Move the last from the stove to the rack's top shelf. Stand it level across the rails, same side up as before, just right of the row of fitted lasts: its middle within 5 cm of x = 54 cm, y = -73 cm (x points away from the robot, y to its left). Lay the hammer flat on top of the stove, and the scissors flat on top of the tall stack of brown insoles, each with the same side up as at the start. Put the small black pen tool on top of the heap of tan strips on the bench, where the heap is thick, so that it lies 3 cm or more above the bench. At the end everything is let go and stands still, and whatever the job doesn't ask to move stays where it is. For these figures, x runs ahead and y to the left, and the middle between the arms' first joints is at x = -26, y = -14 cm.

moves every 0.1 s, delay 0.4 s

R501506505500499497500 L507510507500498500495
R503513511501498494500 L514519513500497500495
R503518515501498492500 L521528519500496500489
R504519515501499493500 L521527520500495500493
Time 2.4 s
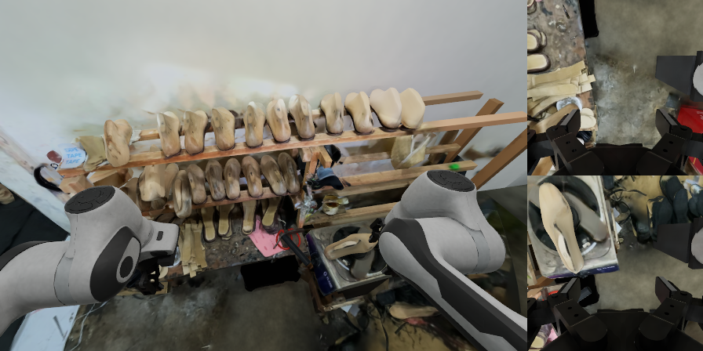C547 R581659309501600498505498400085e588572193 L428656298501600499509499400085e437573181

R505516514501499493500 L518524518500496500495
R505517515502498492500 L518524517500496500492
R504519516502498491500 L520525518500496500492
R504519517502498491500 L521525519500496500493
R505519517501498492500 L520525519500495500493
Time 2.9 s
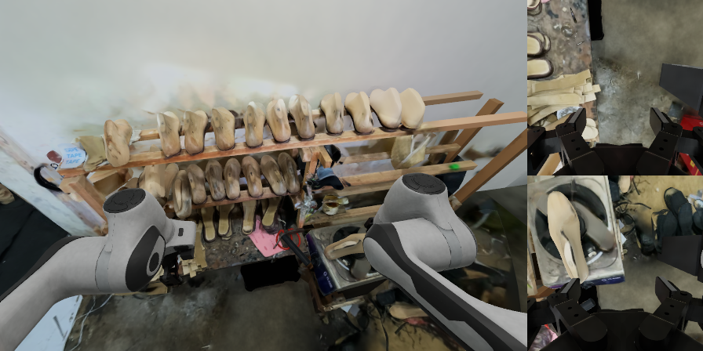C547 R582665314511599499508498400085e587569199 L435667305501600499515499401072e437569191

R505518518501498492500 L519525520500495500493
R504518517501498492500 L519526519500496500495
R504518517502498491500 L520526519500496500492
R504519517502498491500 L520525519500495500492
R505519518502498491500 L519525519500495500494
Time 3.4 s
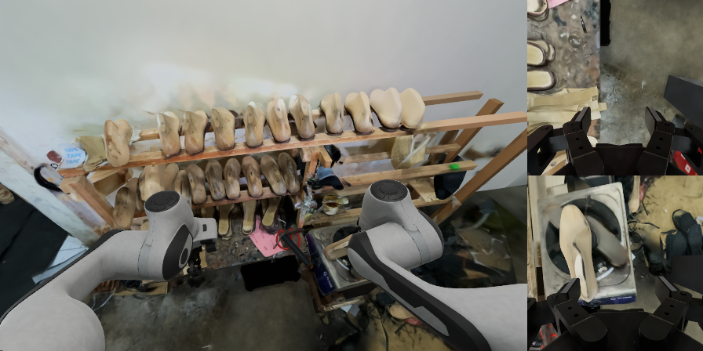C547 R585676323526596503513500401085e583566212 L446681315500600499524499403057e438565209

R504519518501498492495 L519525519500496500492
R505518518502498492495 L519526519500496500492
R504518517502498491500 L519525519500496500495
R504519517502498491500 L520525519500496501493
R504519517501499492500 L519525519501495501493
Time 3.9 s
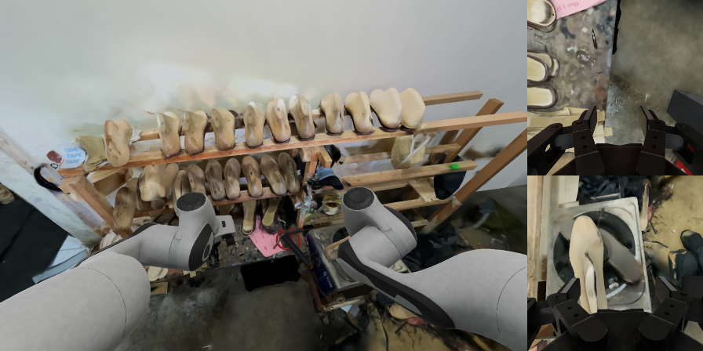C547 R586685331541591507517500401084e581565227 L456694324501600499531499405046e439566227

R505518518501499492500 L520526519501495500494
R504515516501498492500 L518525518500496500493
R502512512502498494500 L515521515499497500493
R502509509501499495500 L512516514500497501493
R503507507501499496500 L509512510
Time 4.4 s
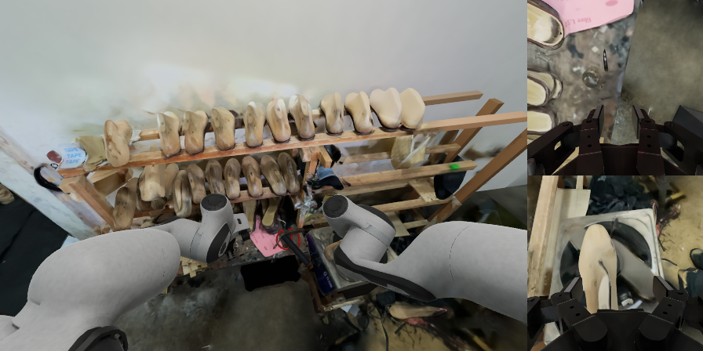C547 R589694339553584511520500402080e582567242 L466707333500600500539500408033e440570245

R501507507501500497500 L506510507500498500500
R500506505501500498500 L506509506
R501504504 L504507506
R501503504500500498500 L505507505500499500500
R501504504 L504506505
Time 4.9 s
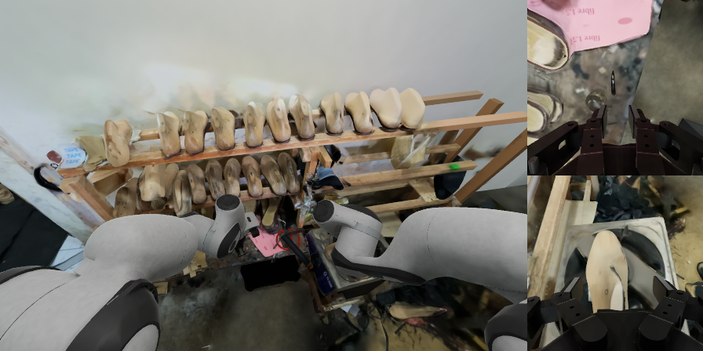C547 R590699343559579514523500403080e583569252 L471715338500600500543500410026e441575256

R501504504500499498500 L504506505501499501500
R500504504500499498500 L504506505
R501503503 L504506504500499500500
R500502502 L502504503
L499501502
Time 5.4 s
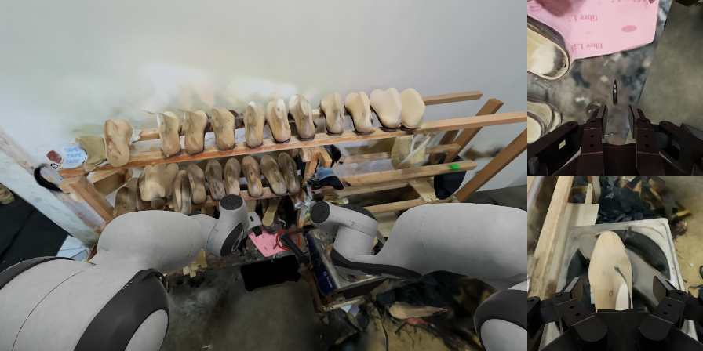C547 R590701345561578514523500403080e583570255 L473718340500600500544500410026e442578260

hold
hold
hold
hold
R501504500 L500503499500500500494
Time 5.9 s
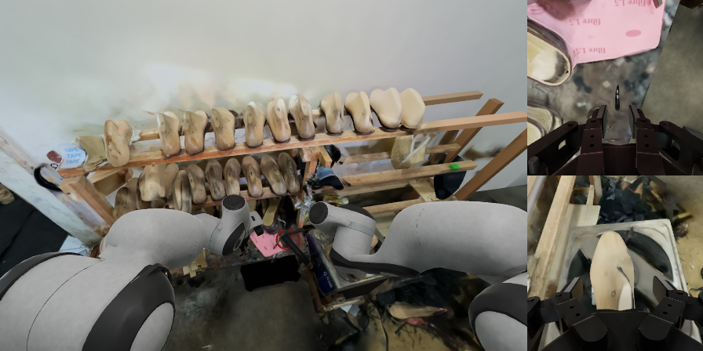C547 R590702345562577515524499403080e583571257 L474719342500600500545500411026e442579262

R501507500 L499506499500499500494
R501507500 L499507500
R500506501 L499508501
R500506501 L500508501
R500507500 L500507501
R500507500 L500507501
R500506501 L499507501
R500506501 L499507501
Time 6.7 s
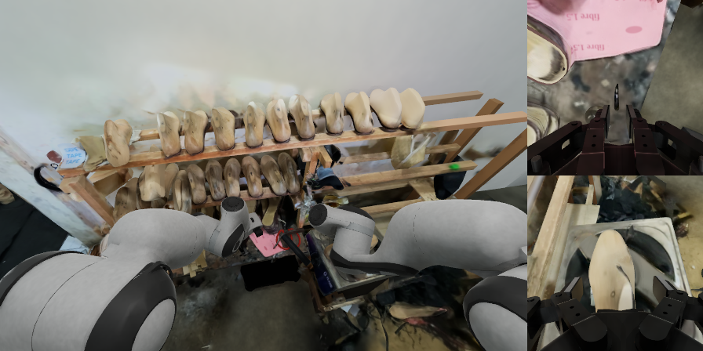C547 R590705345563577514524499403080e583572259 L474722341500600500546499411020e442580263

R500507500 L500508501501499500495
R500507500 L500508501501499501495
R500506500 L500507500
R500507500 L500507501
R500507501 L500508502
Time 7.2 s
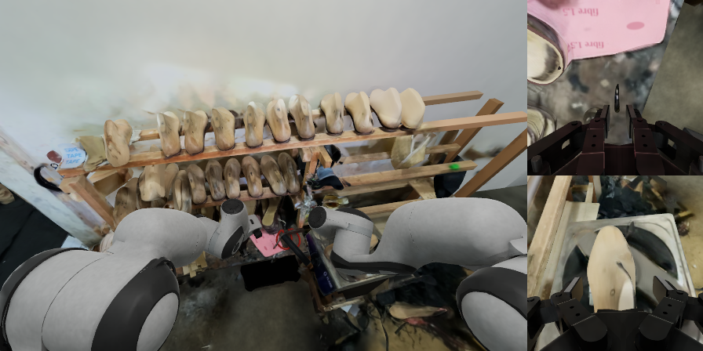C547 R591708345563577514524499403080e583573262 L473725341501600500546499411019e442581264

R500506501 L499508502
R500506501 L501508501
R500506501 L501507501
R499507500 L501507501
R499507500 L500506502
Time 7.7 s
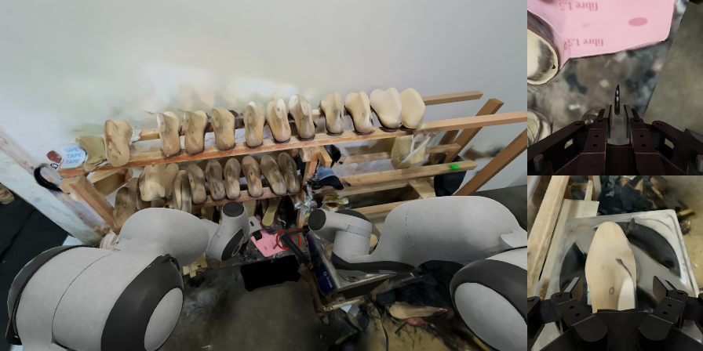C547 R591711345563577514524499403080e584574264 L473729341500600500547500412015e443583266

R499507500 L500504502
R500506501 L501503502
R500504501 L501504502
L501505502
L500505502
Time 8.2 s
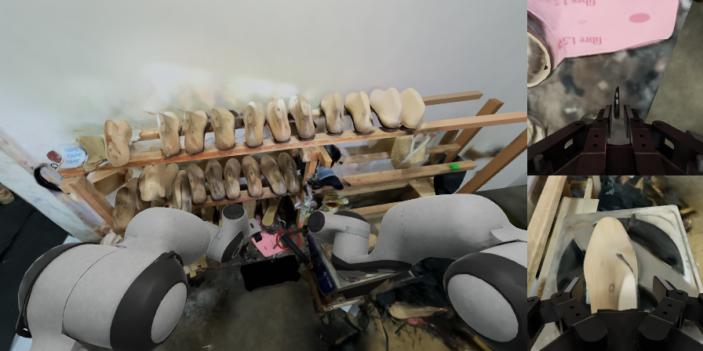C547 R591714345563577514524499403080e584575266 L473731341500600500547500412015e443584268

L501505501
L501505501
L501506501
L500500500
hold
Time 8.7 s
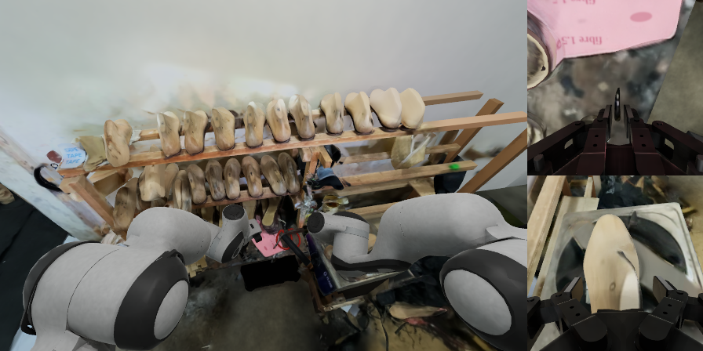C547 R591715345562577515524499403080e584576268 L473732341500600500547500412015e443585269

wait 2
R500500500500500500460 L500500500500500500485
R500500500500500500460 L500500500500500500485
R500500500500500500460 L500500500500500500488
R500500500500500500460 L500500500500500500493
R500500500500500500460 L500500500500500500493
R500501501500500500460 L500500500500500500493
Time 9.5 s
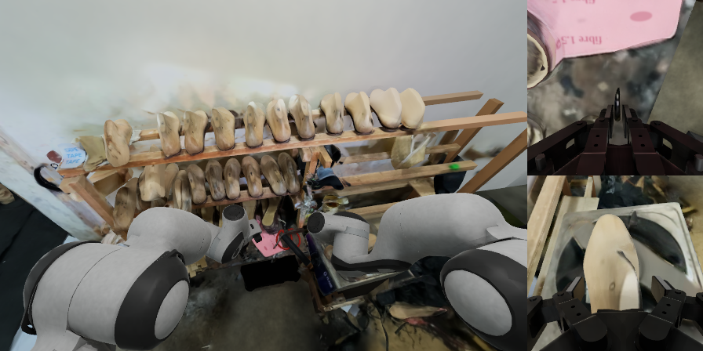C547 R591715345562577515524499403067e584576268 L473732341500600500547500412008e444585269

R500501501500500500460
R500501501500500500460
hold
hold
hold
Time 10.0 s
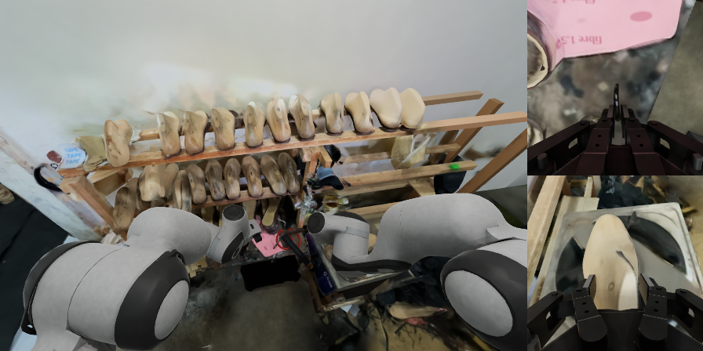C547 R591715345562577515524499403050e584576267 L473732341500600500547500412008e444585268

hold
R500494501 L500493500
R500487501 L500487500
R500472501 L500473499
R500460499 L500464499
R500459497 L500464499
R500466496 L500469498
R500483497 L501487498
R500494498 L501497498
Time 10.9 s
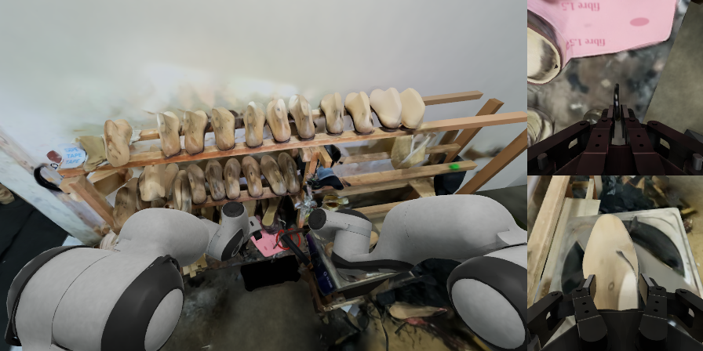C547 R591707346562577515524500403049e584574263 L473723341499600501547501412008e443581264

R500500498 L501503499
R500499498
R500497499
R500497499
R501497499
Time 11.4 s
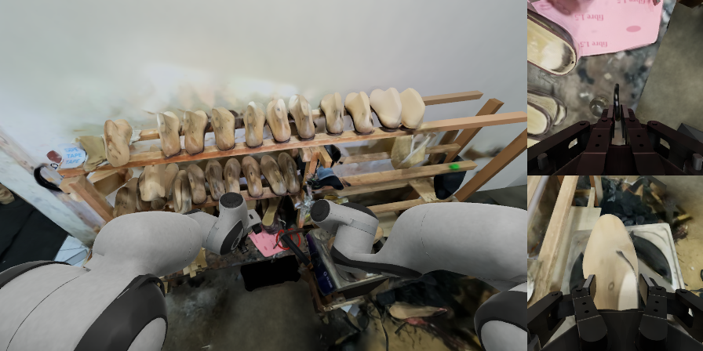C547 R591699346562577515524499403049e583570254 L473715341499600500547501412008e442576257

R501498499
hold
hold
hold
hold
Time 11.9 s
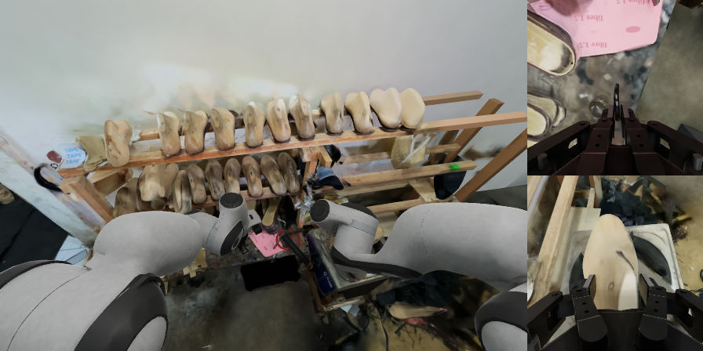C547 R591699346562577515524499403049e583570254 L473715341500600500547500412008e442577257

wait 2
R506493501500499500490 L486497500500503500493
R512485501500497500490 L473495500500507500493
R517479502500497500490 L462493498500508500493
R517480501500497501490 L463492497500509500493
R515483502500497501490 L468493497500509500493
R515482503500496501490 L467494498500508500493
R517480502500496500490 L464495498500508500493
R517480502500496500490 L464496497500509500493
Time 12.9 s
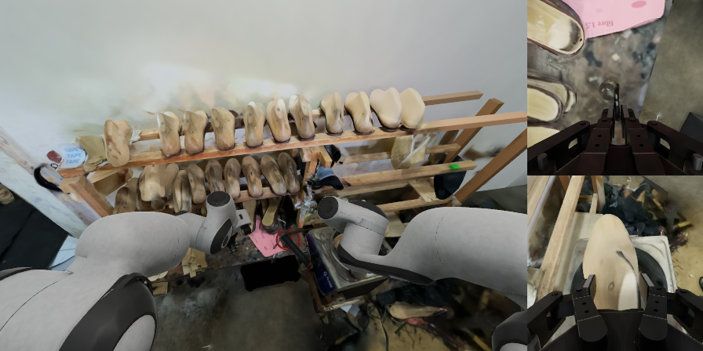C547 R596692346562577517527499404049e583568248 L462714341500600500538500407008e438575256

R517480502500496500490 L465498498500509500493
R517480502500496501490 L465500498500508500493
R517479503501497501490 L465500498500508500493
R518479502501497501490 L464501498500509500493
R518480502500496500490 L465501498500509500493
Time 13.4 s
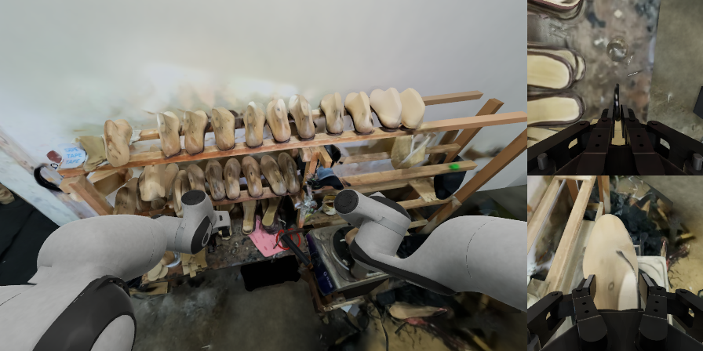C547 R605681347561576521534498406049e583566238 L442711340500600500521500402008e433573252

R517480503500496500490 L466502499500508500493
R519476503500496501490 L467503499500508500493
R520474504500495501490 L469503500500508500493
R516479503500496501490 L479502501500505500493
R515480503500496500490 L489506501
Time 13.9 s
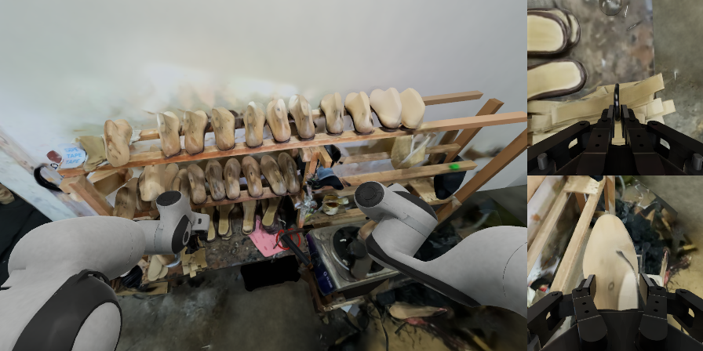C547 R615670348560576525539499408049e583565229 L424712340500600500505500400008e429573252

R515478504500496500490 L497511500500501500493
R516477504501497500490 L498511500
R516476503501496501490 L497508501
R514477504500495501490 L498505501
R514477504500496501490 L499505500
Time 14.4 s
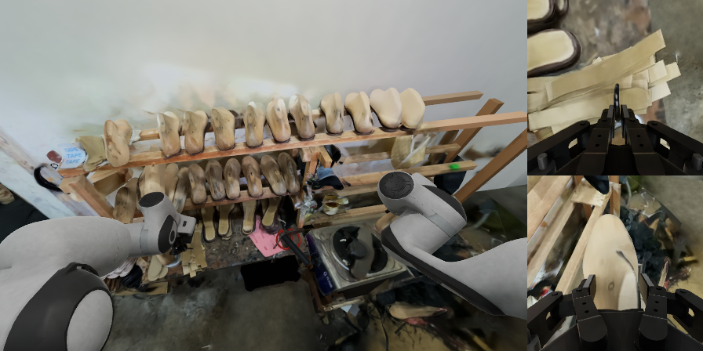C547 R624658349557577529546499411049e584565223 L415715339500600499497499400008e425574253

R514475503500495500490 L499506500
R512476503500492500490 L499505500
R512477503501493500490 L499503500
R513475503500492501490 L500501500500500501514
R510475505500490501490 L499500500500500501512
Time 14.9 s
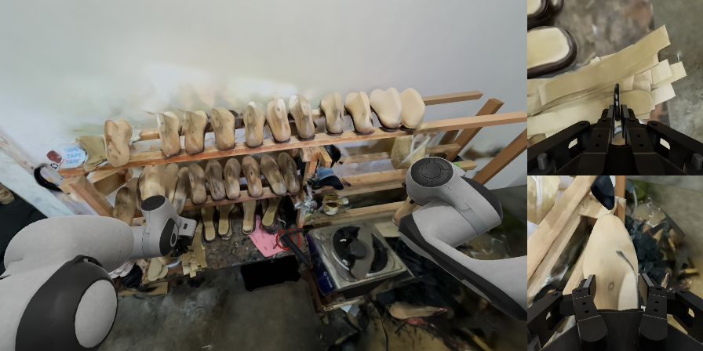C547 R631647350555577532552499414049e584565218 L414718339501600499497499400008e424576256

R510475505501492501490 L499499500500500500512
R512473502501492500490
R509475504499490500490
R509475505500492501490
R511473503500493501490 L500498500
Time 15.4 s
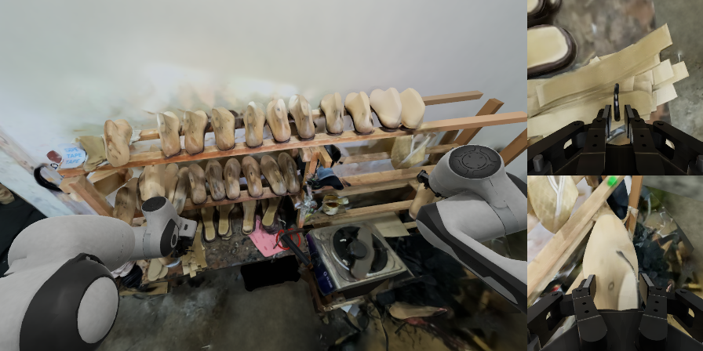C547 R637634352550577540564499423049e586566213 L414719339500600499497499400018e424576257

R508473504500490500490 L500497500
R507475504501492500490 L500496500
R511471502501491501490 L503484497
R510469504499489501490 L505472494
R512462505500488501490 L519472493501503502500
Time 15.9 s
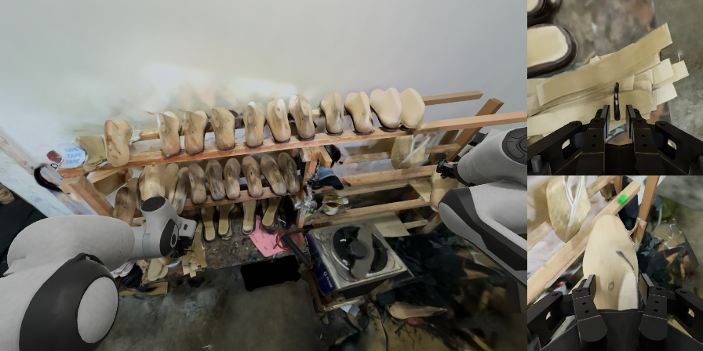C547 R642621352543577547575499434049e589567209 L414719339500600499497499400020e424576256

R512465504500490500490 L530482494502506503500
R507477505500492501490 L534495497502506503500
R507480507500492501490 L530497499502506503500
R509478509500491500490 L528495500502507504500
R509476512501491500490 L536497499502507504500
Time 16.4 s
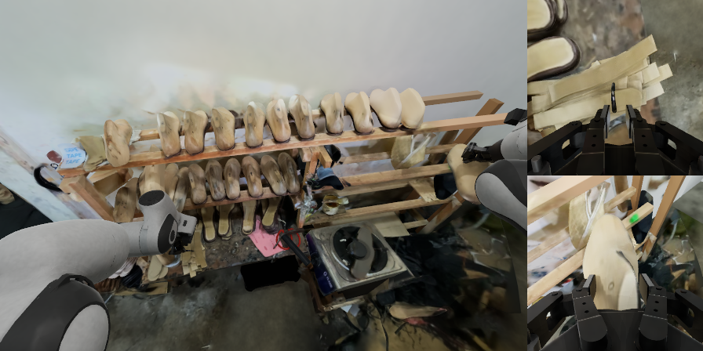C547 R648604353534577554586499448049e594568206 L418709338498600500493500400020e428572248

R506486509500495500490 L524499499502504502500
R504489512500495500490 L520499499502504503500
R504489517500494500490 L522498500502506503500
R508484521500493500490 L538497499503508504500
R507489514500496500490 L526498499502504502500
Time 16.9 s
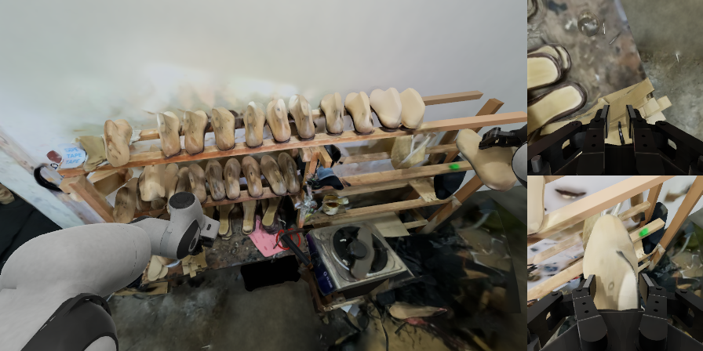C547 R651593356525577559592499462049e599568208 L436707338493600504481502402020e433570246

R503493518500498500490 L519498500502504503500
R502495524500498500490 L523500500501506503500
R504493532500497500490 L539499500502508504500
R504495522 L526500500501504502500
R503498519 L519500503502504503500
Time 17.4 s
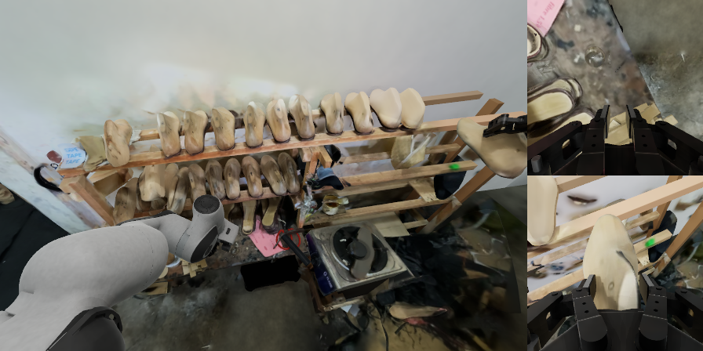C547 R653588362519577561596499471049e601567215 L448706337488599508471504404020e437570245

R502500522501499500490 L523501504502506503500
R501501532500498499490 L539502502502508504500
R501501524 L526501500501504502500
R502499520501499500490 L519501503501504503500
R503499521501498500490 L524502505502506503500
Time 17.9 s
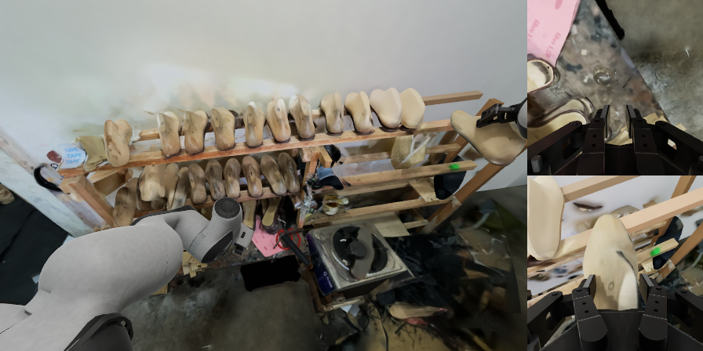C547 R654587373516577562597500475049e600566227 L463705338484598513459506409020e440571246

R503501530500498500490 L539503504502507504500
R500502524 L526502501501504503500
R500499521500498500490 L519502504501504503509
R503497520 L524503505502506502509
R504500529501498499490 L539505505503508503507
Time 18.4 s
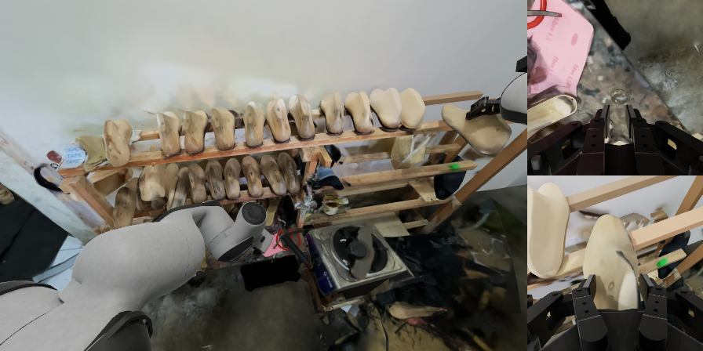C547 R654588383514577562598500478049e597566238 L477705339480596517450505414020e443572249

R501503524 L526503502501505503500
R500501520500499500490 L520503504501504503505
R503497520500498500490 L524504507502506503505
R503499530 L538507506502508503500
R500503524 L526505502501504502500
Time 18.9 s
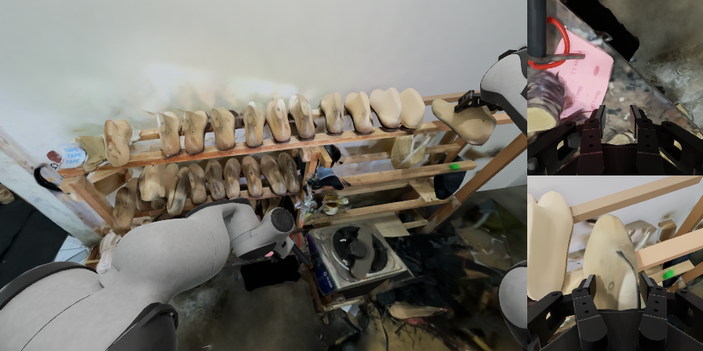C547 R654589395512577562598499481049e593570253 L492707340477595523440505420029e449576254

R500502521500499499490 L521502505501504502505
R501497521501498500490 L524503507502506503505
R503500530501498500490 L538506505502507504500
R502504523 L526506502501504503500
R500501517500499499490 L519503505502504502505
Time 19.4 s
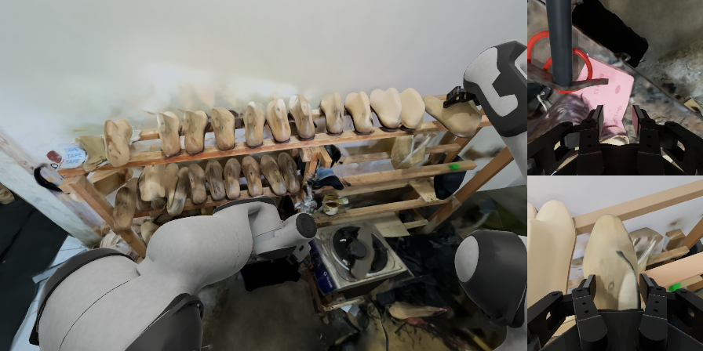C547 R653590406510577563599499484049e593576267 L505708342475593528432503427035e455580259

R500497513 L517502507502505502505
R501499517500499500490 L526505504501505502500
R502504518 L523505501500504502500
R501501513 L514502504501503501500
R500498509500500500490 L509501504501502501500
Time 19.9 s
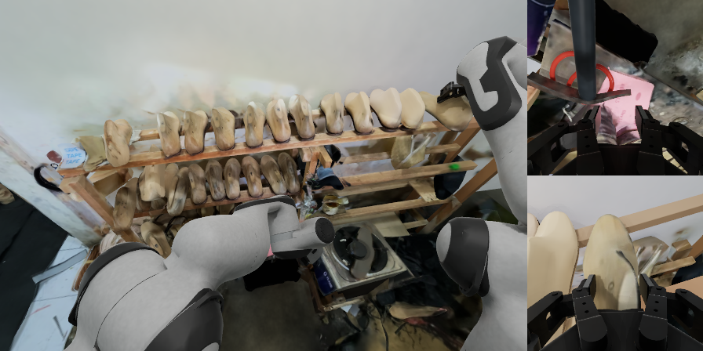C547 R654591415508577563599500487049e595582275 L517710344473591533425502434042e460584262

R500499508 L509503502500502501500
R502502509 L510503501500502501500
R501501508501500499490 L508502502
R500500507 L507501502501501501500
R500500507 L508502501500502501500
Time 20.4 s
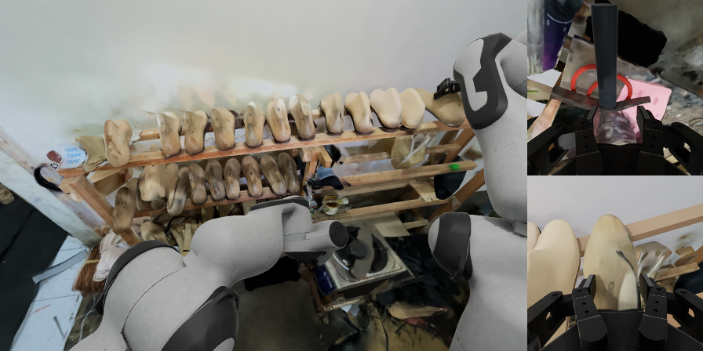C547 R654591420507577563599500489049e599588282 L526711346473589536421501438044e464588265

R501501507 L508502500
R501502505 L504502501
R500500503
R500500502
R500500502
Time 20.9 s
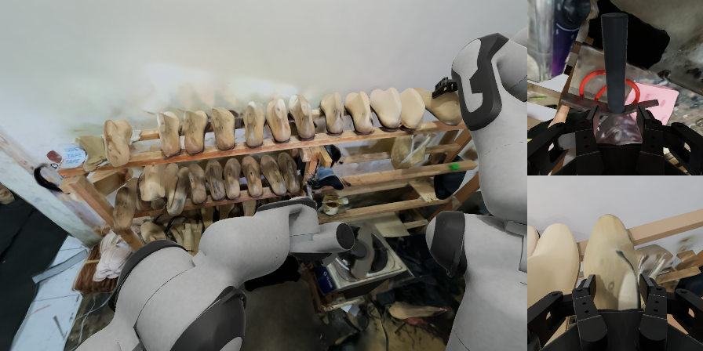C547 R654592423507577563599500490049e601591284 L530712346472589537419500441044e467590266

R500501502
hold
hold
hold
hold
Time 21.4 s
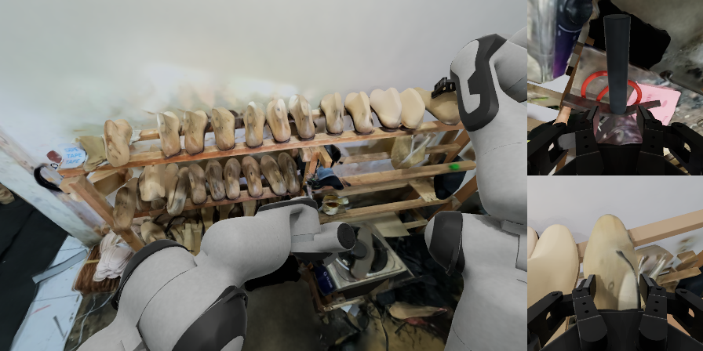C547 R654591424507577563599500489049e602592285 L530712346472589537419499441044e467591266

hold
R501504502 L497510504
R501507504 L493521508501499500500
R502510505 L492526511501498500500
R501509505 L493523510
R500506503 L496514508
R500504501 L496511507
R500503500 L497511505
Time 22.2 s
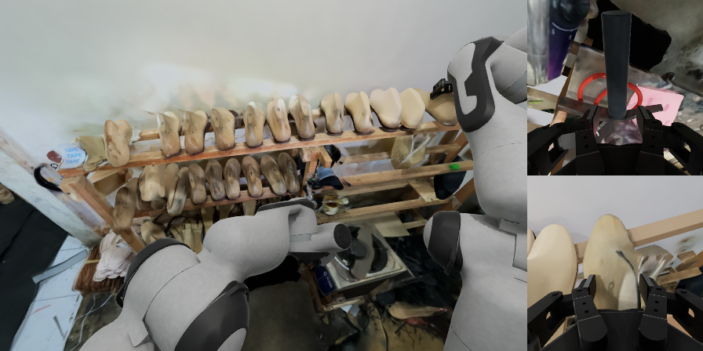C547 R654593425508577563599499489049e602593286 L528717348472589537420499440044e467593268

R499503500 L498510505
R498503499 L498506504
R498504499 L498505504
R498504499499499501527 L499502502501500500460
R498504499499499501527 L500501501501500500460
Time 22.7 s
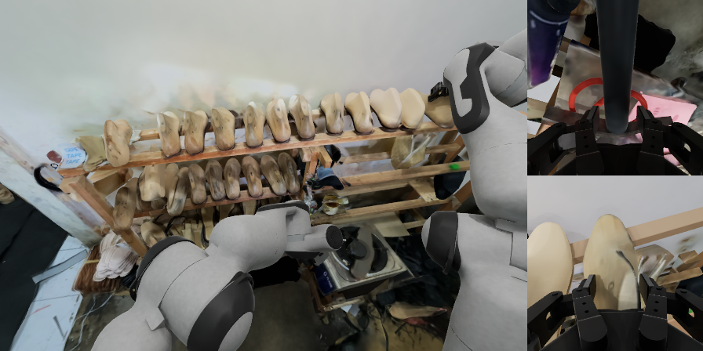C547 R655596426508577564599499489049e602593286 L526725351472589536420499439044e469598272

R499504499499499501527 L500500500501500501460
R500504500499499500521 L500499501500500501469
R500504500499499500511 L500500501500500501472
R499503500 L500500501500500500472
L500500500500500500472
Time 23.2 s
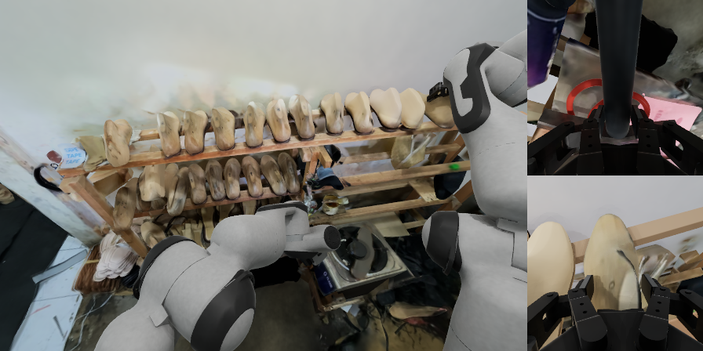C547 R655596426508577564599499489060e601593286 L525727352472589537420500440030e469599273

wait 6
R499490493 L500493498
R498481486 L500487496
R497474477 L500478493
R497477473 L500473490
R497485474 L500478491
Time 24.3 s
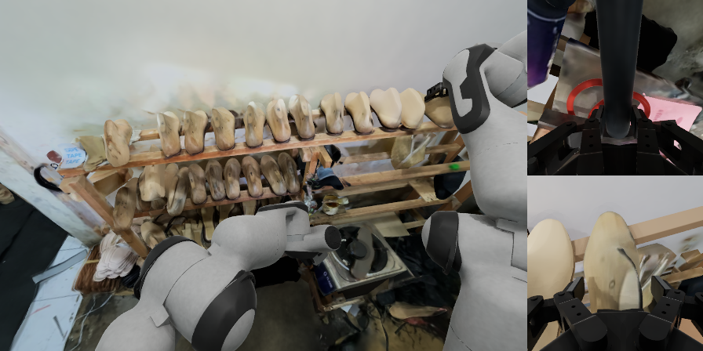C547 R655597426507577563599499490076e601591285 L526727352471589537420499439028e469598272

R498491478 L499485494
R498494482 L499491496
R499495486 L499492497
R499496490 L500491497
R500497492 L500492498
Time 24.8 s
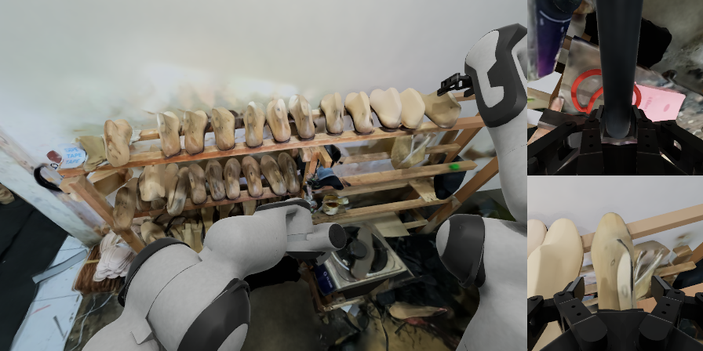C547 R653586414506577563600500490076e598584277 L526718349471588537420499439028e467593268

R500498493 L500493498
R500497493 L499494498
R500496493 L499493497
R500498493 L499493497
R500499493 L500493498
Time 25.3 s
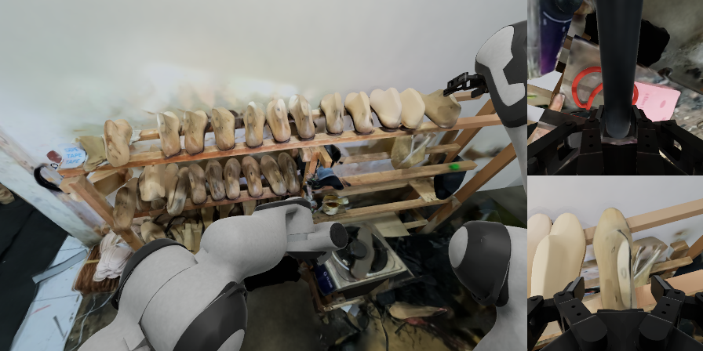C547 R653583408506577563600500490076e596578270 L526715348471589537420499439028e467591267

R500499496 L500495499
R501499498 L500497499
L499498499
L500498499
L500498500
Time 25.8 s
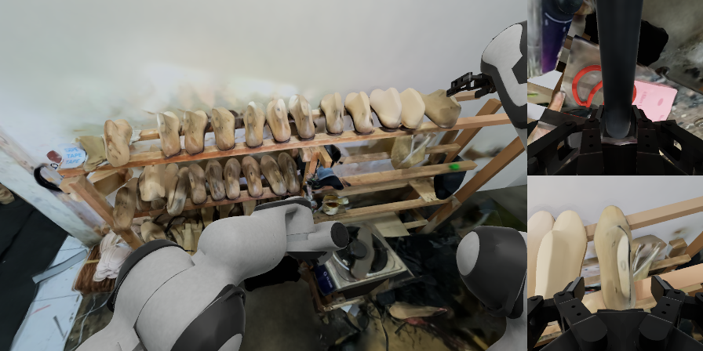C547 R652581405506577563600500490076e595576267 L526713347471589537420499439028e466590266

hold
hold
hold
hold
L514499499500504500490
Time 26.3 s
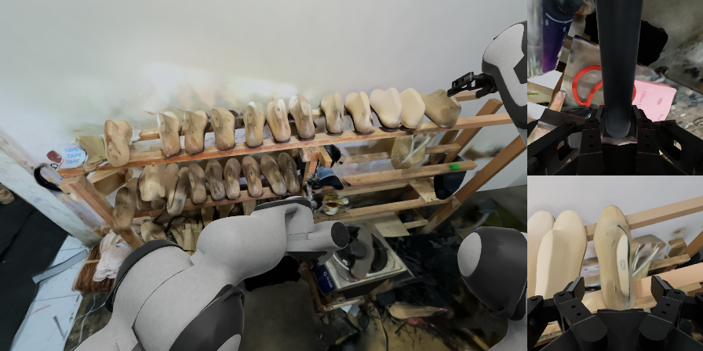C547 R652581405507577563600499490076e595576266 L526713347471589537420499439028e466590266

L528499498500507500490
L540500497501509500490
L539502498501509500490
L536502499500509500490
L520501502500505500490
L522502502500505500490
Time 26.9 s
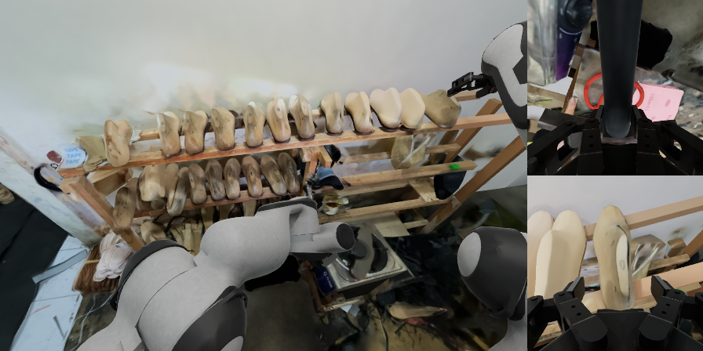C547 R652582405507577563599499490076e595576266 L533712346474589539416499445028e467591266

L529504500500507500490
L541504499500509500490
L526503500500506501490
L522504502500506500490
L527504503500508500490
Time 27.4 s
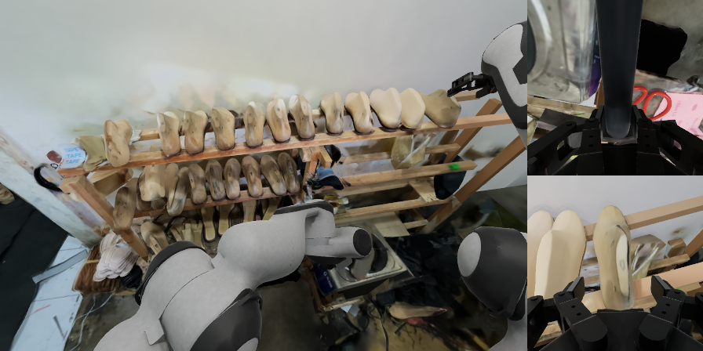C547 R652582405507577563599499490076e595576266 L548712346480588542410500457028e473596267

L539507501500509499490
L527506500500505500490
L524505502500506500490
L527505505500508501490
L535508502500508500490
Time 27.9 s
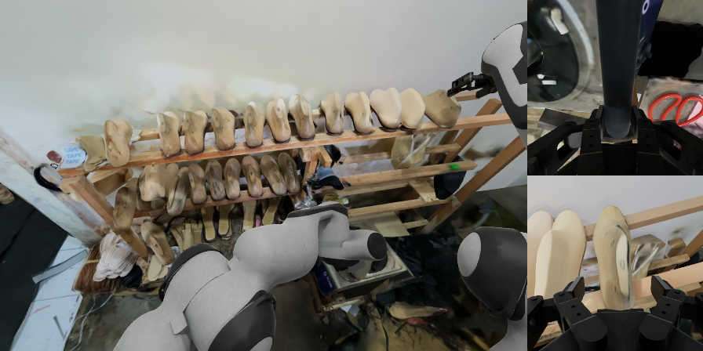C547 R652582405507577563599499490076e595576266 L563714345486589544404500471028e479603269

L530513500500506500490
L522511501501506500490
L512513504501503500490
L506517502
L502516500
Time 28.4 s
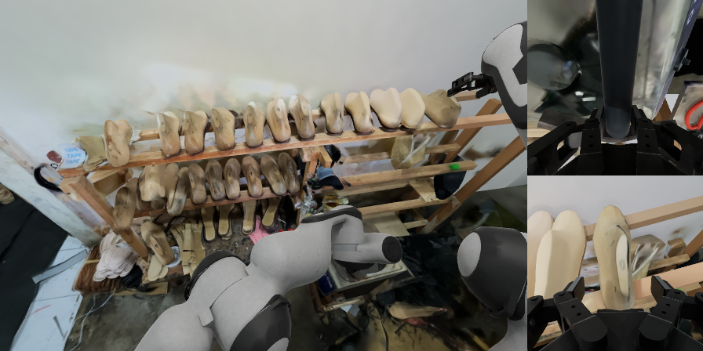C547 R652582405507577563599499490076e595576266 L579718345492589545401499484028e486613270

L502510501
L502505501
L502505501
L502505500500501500520
L502503501500501499520
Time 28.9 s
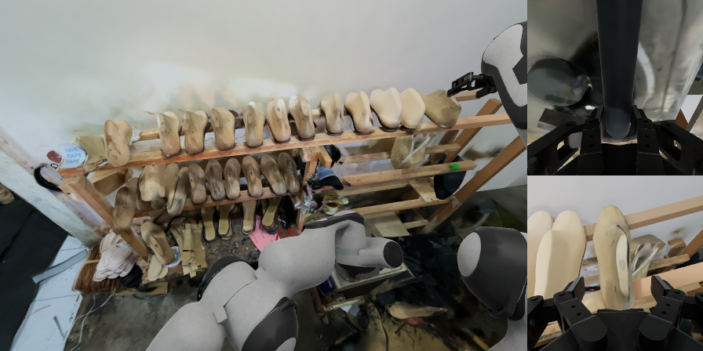C547 R652582405507577563599499490076e595576266 L582724346493589546401499487028e489619270

L502502501500500499520
L501502500500500500513
L500501499
L500500499
L501488493
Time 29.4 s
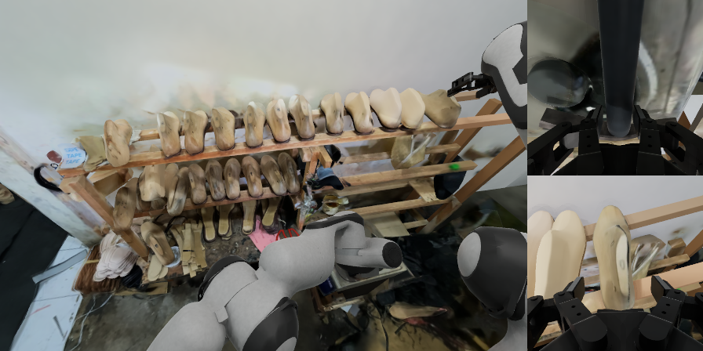C547 R652582405507577563599499490076e595576266 L582725346494589546401500487044e489620270

L501477487
L487474485
L473481490498499500500
L474494496
L474501502498499499494
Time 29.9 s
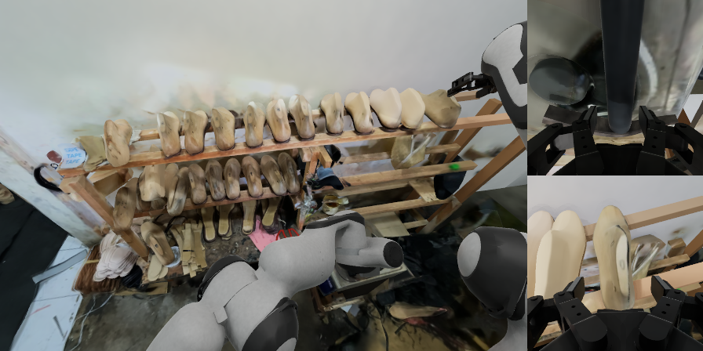C547 R652582405507577563599499490076e595576266 L583722345494588546401500488049e488618270

L472504502498499500494
L465504503
L463502507498499498500
L464503506
L467504503498500499500
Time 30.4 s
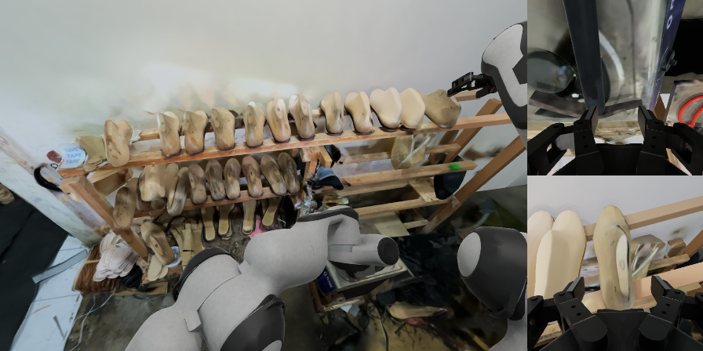C547 R652582405507577563599499490076e595576266 L570715342492589544401498486043e480605269

L466503504498500499494
L465502505497499499494
L464502505
L468502503498500500500
L474502502498500500500
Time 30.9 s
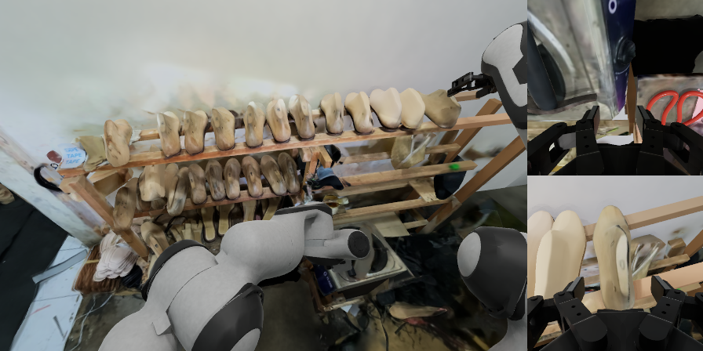C547 R652582405507577563599499490076e595576266 L554716345493591542401500485042e472597269

L479502502
L483502502499499499500
L487502501
L490501501
L492501501499500499500
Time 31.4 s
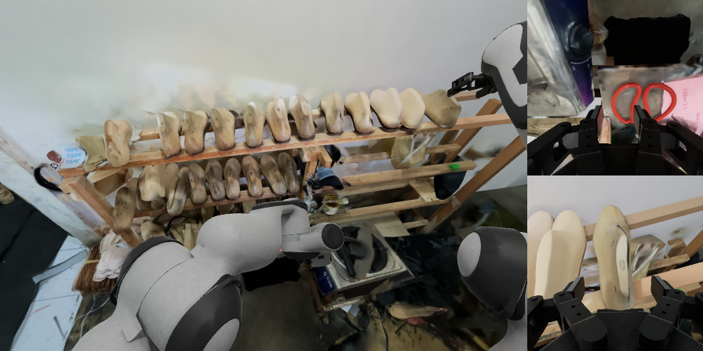C547 R652582405507577563599499490076e595576266 L537716348493592538401499484037e464592269

L492501501
L492502501
L493502500
L493501499
L494501500
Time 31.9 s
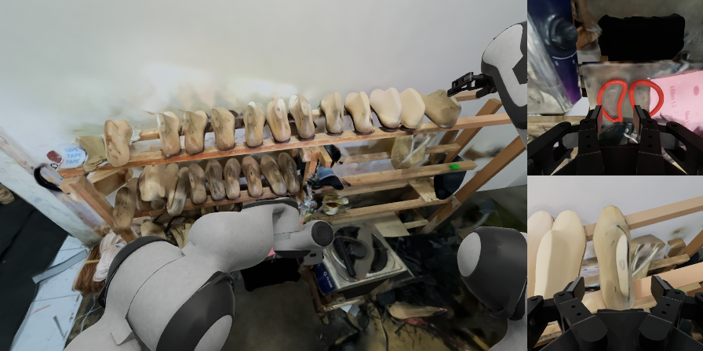C547 R652582405507577563599499490076e595576266 L532716349493592538402500483037e461591269

L496500500
L499501500
hold
hold
L499511505
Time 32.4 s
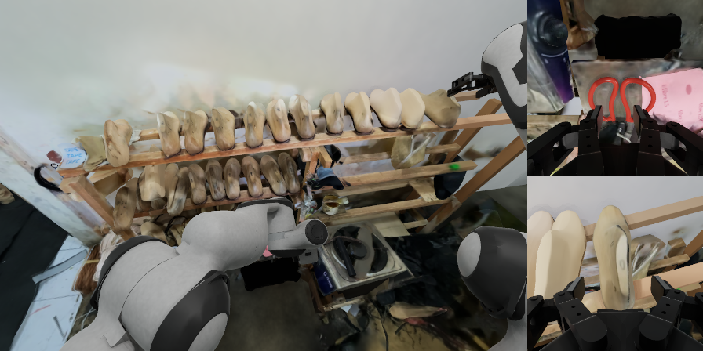C547 R652582405507577563599499490076e595576266 L528716350493593537402500483037e460590269

L497521510
L497527512
L499524510
L501516506
L502514503
L502513501
L501510501
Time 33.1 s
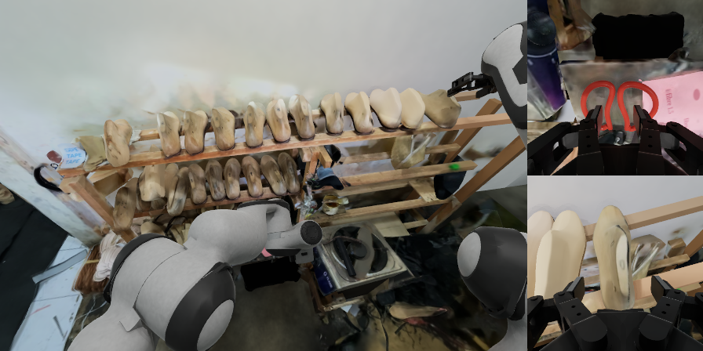C547 R652582405507577563599499490076e595576266 L526724352494593536401500483037e461594273

L501505502
L501505501
L501505501499500500463
L501503501499500500463
L501501502500500500467
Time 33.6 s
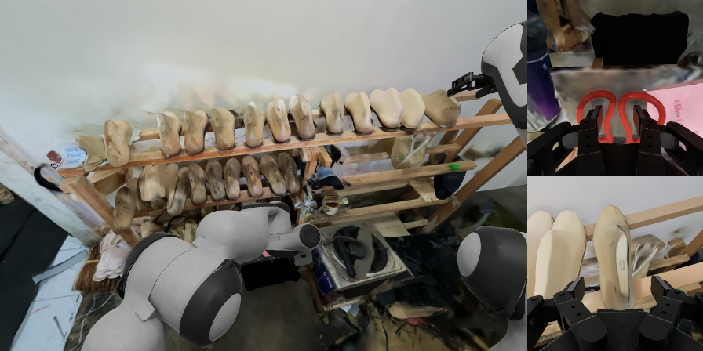C547 R652582405507577563599499490076e595576266 L527730353493593537401500483037e463598275

L500500500500500500475
L500501500500500500475
L500500500500499500475
hold
hold
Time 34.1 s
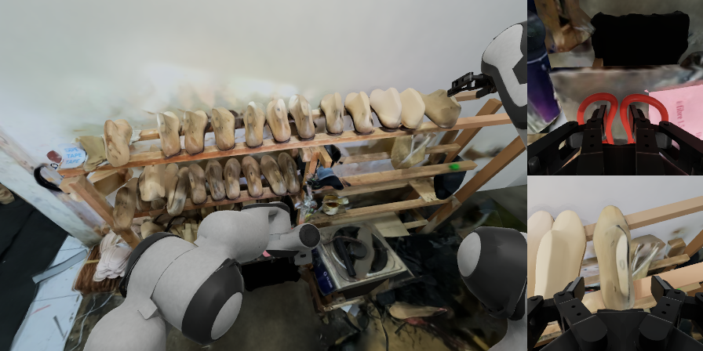C547 R652582405507577563599499490076e595576266 L527731353493593536401500483026e463599276

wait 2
L502493491
L504485481
L504472473
L502464474
L500459482
L499457488
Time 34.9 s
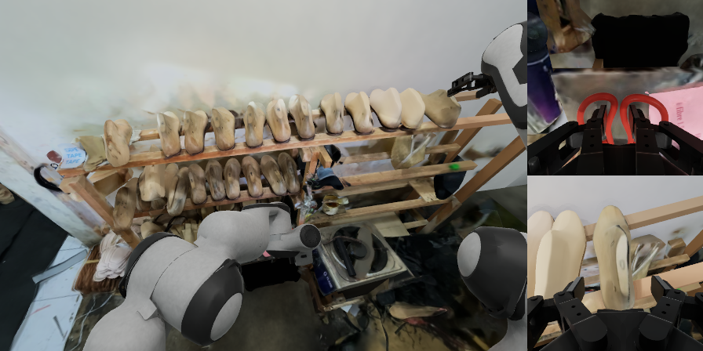C547 R652582405507577563599499490076e595576266 L527730352494593536402500483026e463597274

L498465493
L498473494
L499490496
L499498499
L498502500
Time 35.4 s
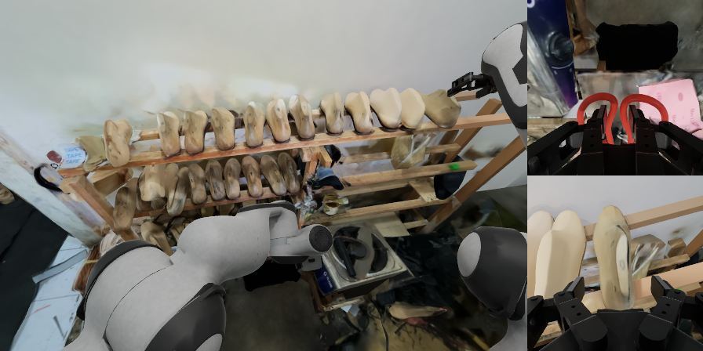C547 R652582405507577563599499490076e595576266 L529711343493593537402500482026e460585264

hold
hold
hold
hold
hold
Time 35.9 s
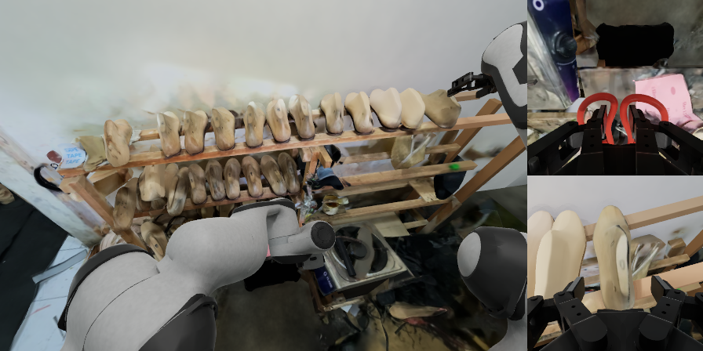C547 R652582405507577563599499490076e595576266 L529706341493593536402499482025e457582261

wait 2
L490499511500505500490
L479499521500509500490
L471500528500511499490
L472501527500511500490
L478500523500511500490
L488500515500506500490
L486501517499506499490
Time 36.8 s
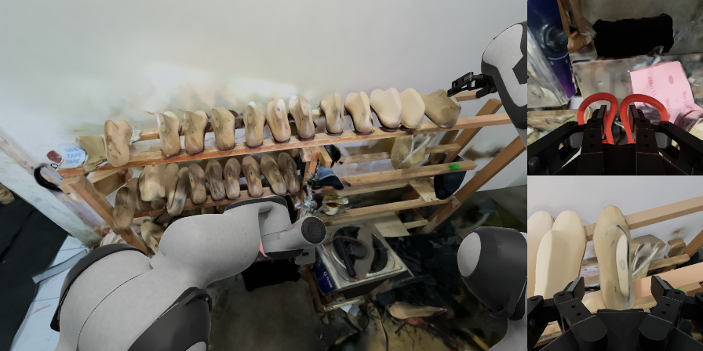C547 R652582405507577563599499490076e595576266 L524706347496593537400499491025e455582262

L483502520499510500490
L476500528499511499490
L483501519500506499490
L489502514500506500490
L490501515500509501490
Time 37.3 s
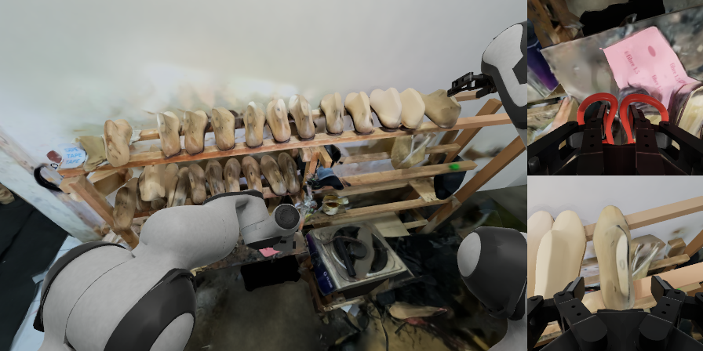C547 R652582405507577563599499490076e595576266 L512706358503593537400499510025e448583265

L485505522499505500490
L488511520
L502513508
L506508504
L499505504
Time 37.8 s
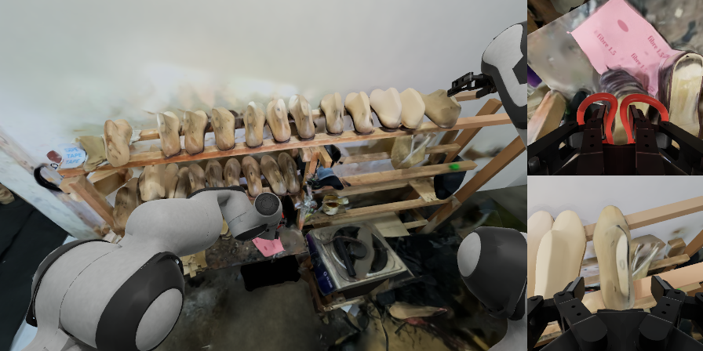C547 R652582405507577563599499490076e595576266 L503706367507593537402499521025e443585269

L498506503
L501505501500500500514
L502502501501500500510
L501501501500500500510
hold
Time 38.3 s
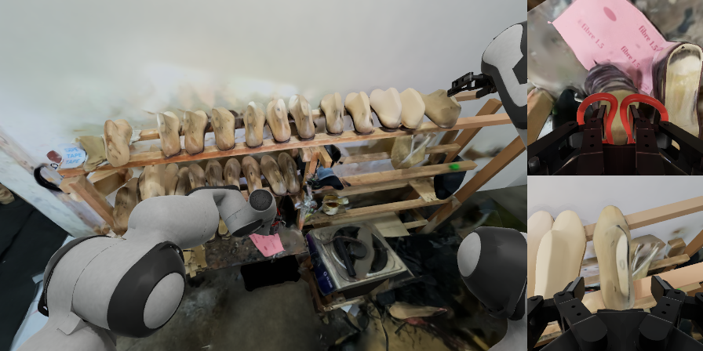C547 R652582405507577563599499490076e595576266 L501710371508593536402500522025e441588273

L500500501
L500498501
L500487497
L498477492
L495469481
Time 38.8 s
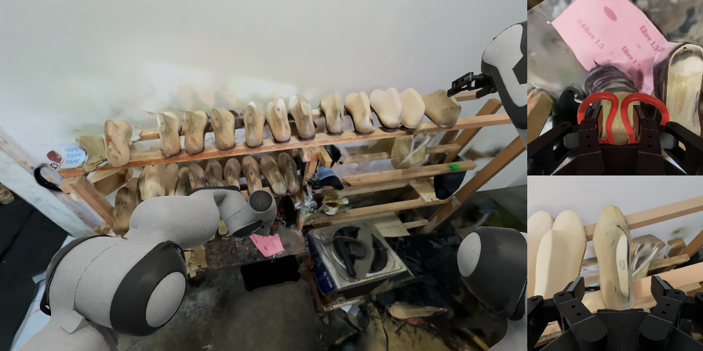C547 R652582405507577563599499490076e595576266 L502710371508593536402500522036e441588272

L494470472
L494470465
L493467463
L494471469
L495479475
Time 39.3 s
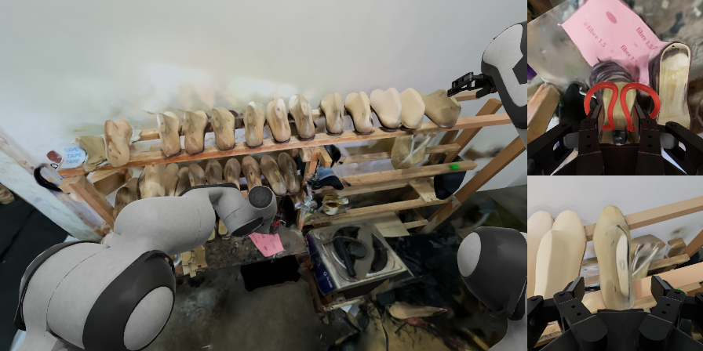C547 R652582405507577563599499490076e595576266 L501700367508593536402500522036e440583266

L498493489
L499500497
L499502501
hold
hold
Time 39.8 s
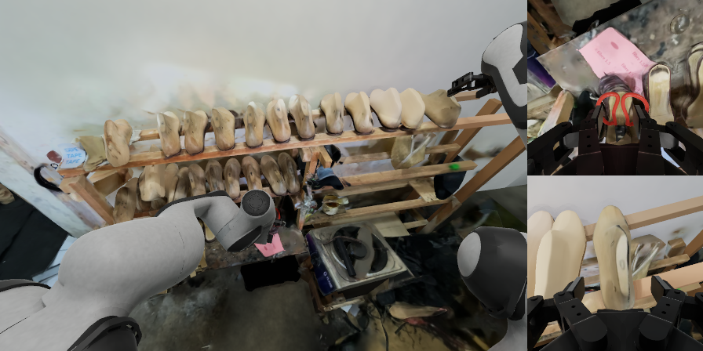C547 R652582405507577563599499490076e595576266 L499687353508593536402499522036e440572248

hold
hold
hold
hold
hold
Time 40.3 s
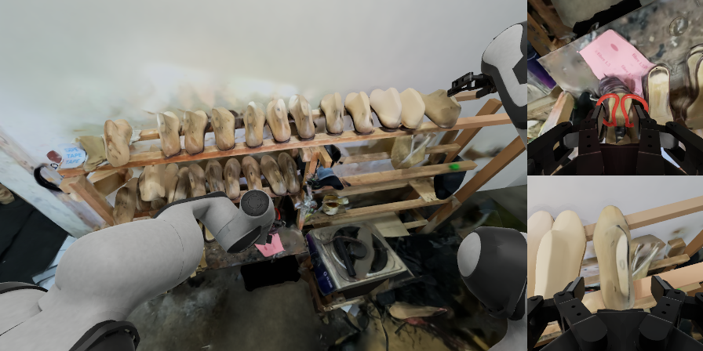C547 R652582405507577563599499490076e595576266 L498687352508593536402500522036e440571247

hold
hold
hold
hold
hold
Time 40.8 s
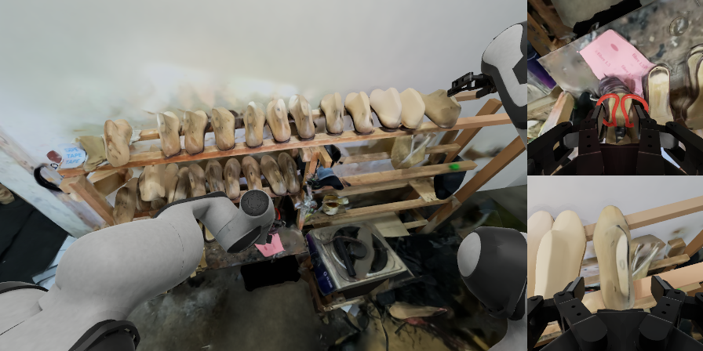C547 R652582405507577563599499490076e595576266 L498687352508593536402500522036e440571247

hold
hold
hold
hold
hold
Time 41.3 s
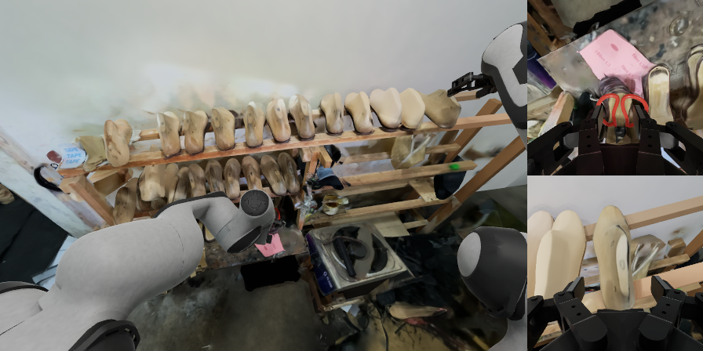C547 R652582405507577563599499490076e595576266 L498687352508593536402500522036e440571247

done
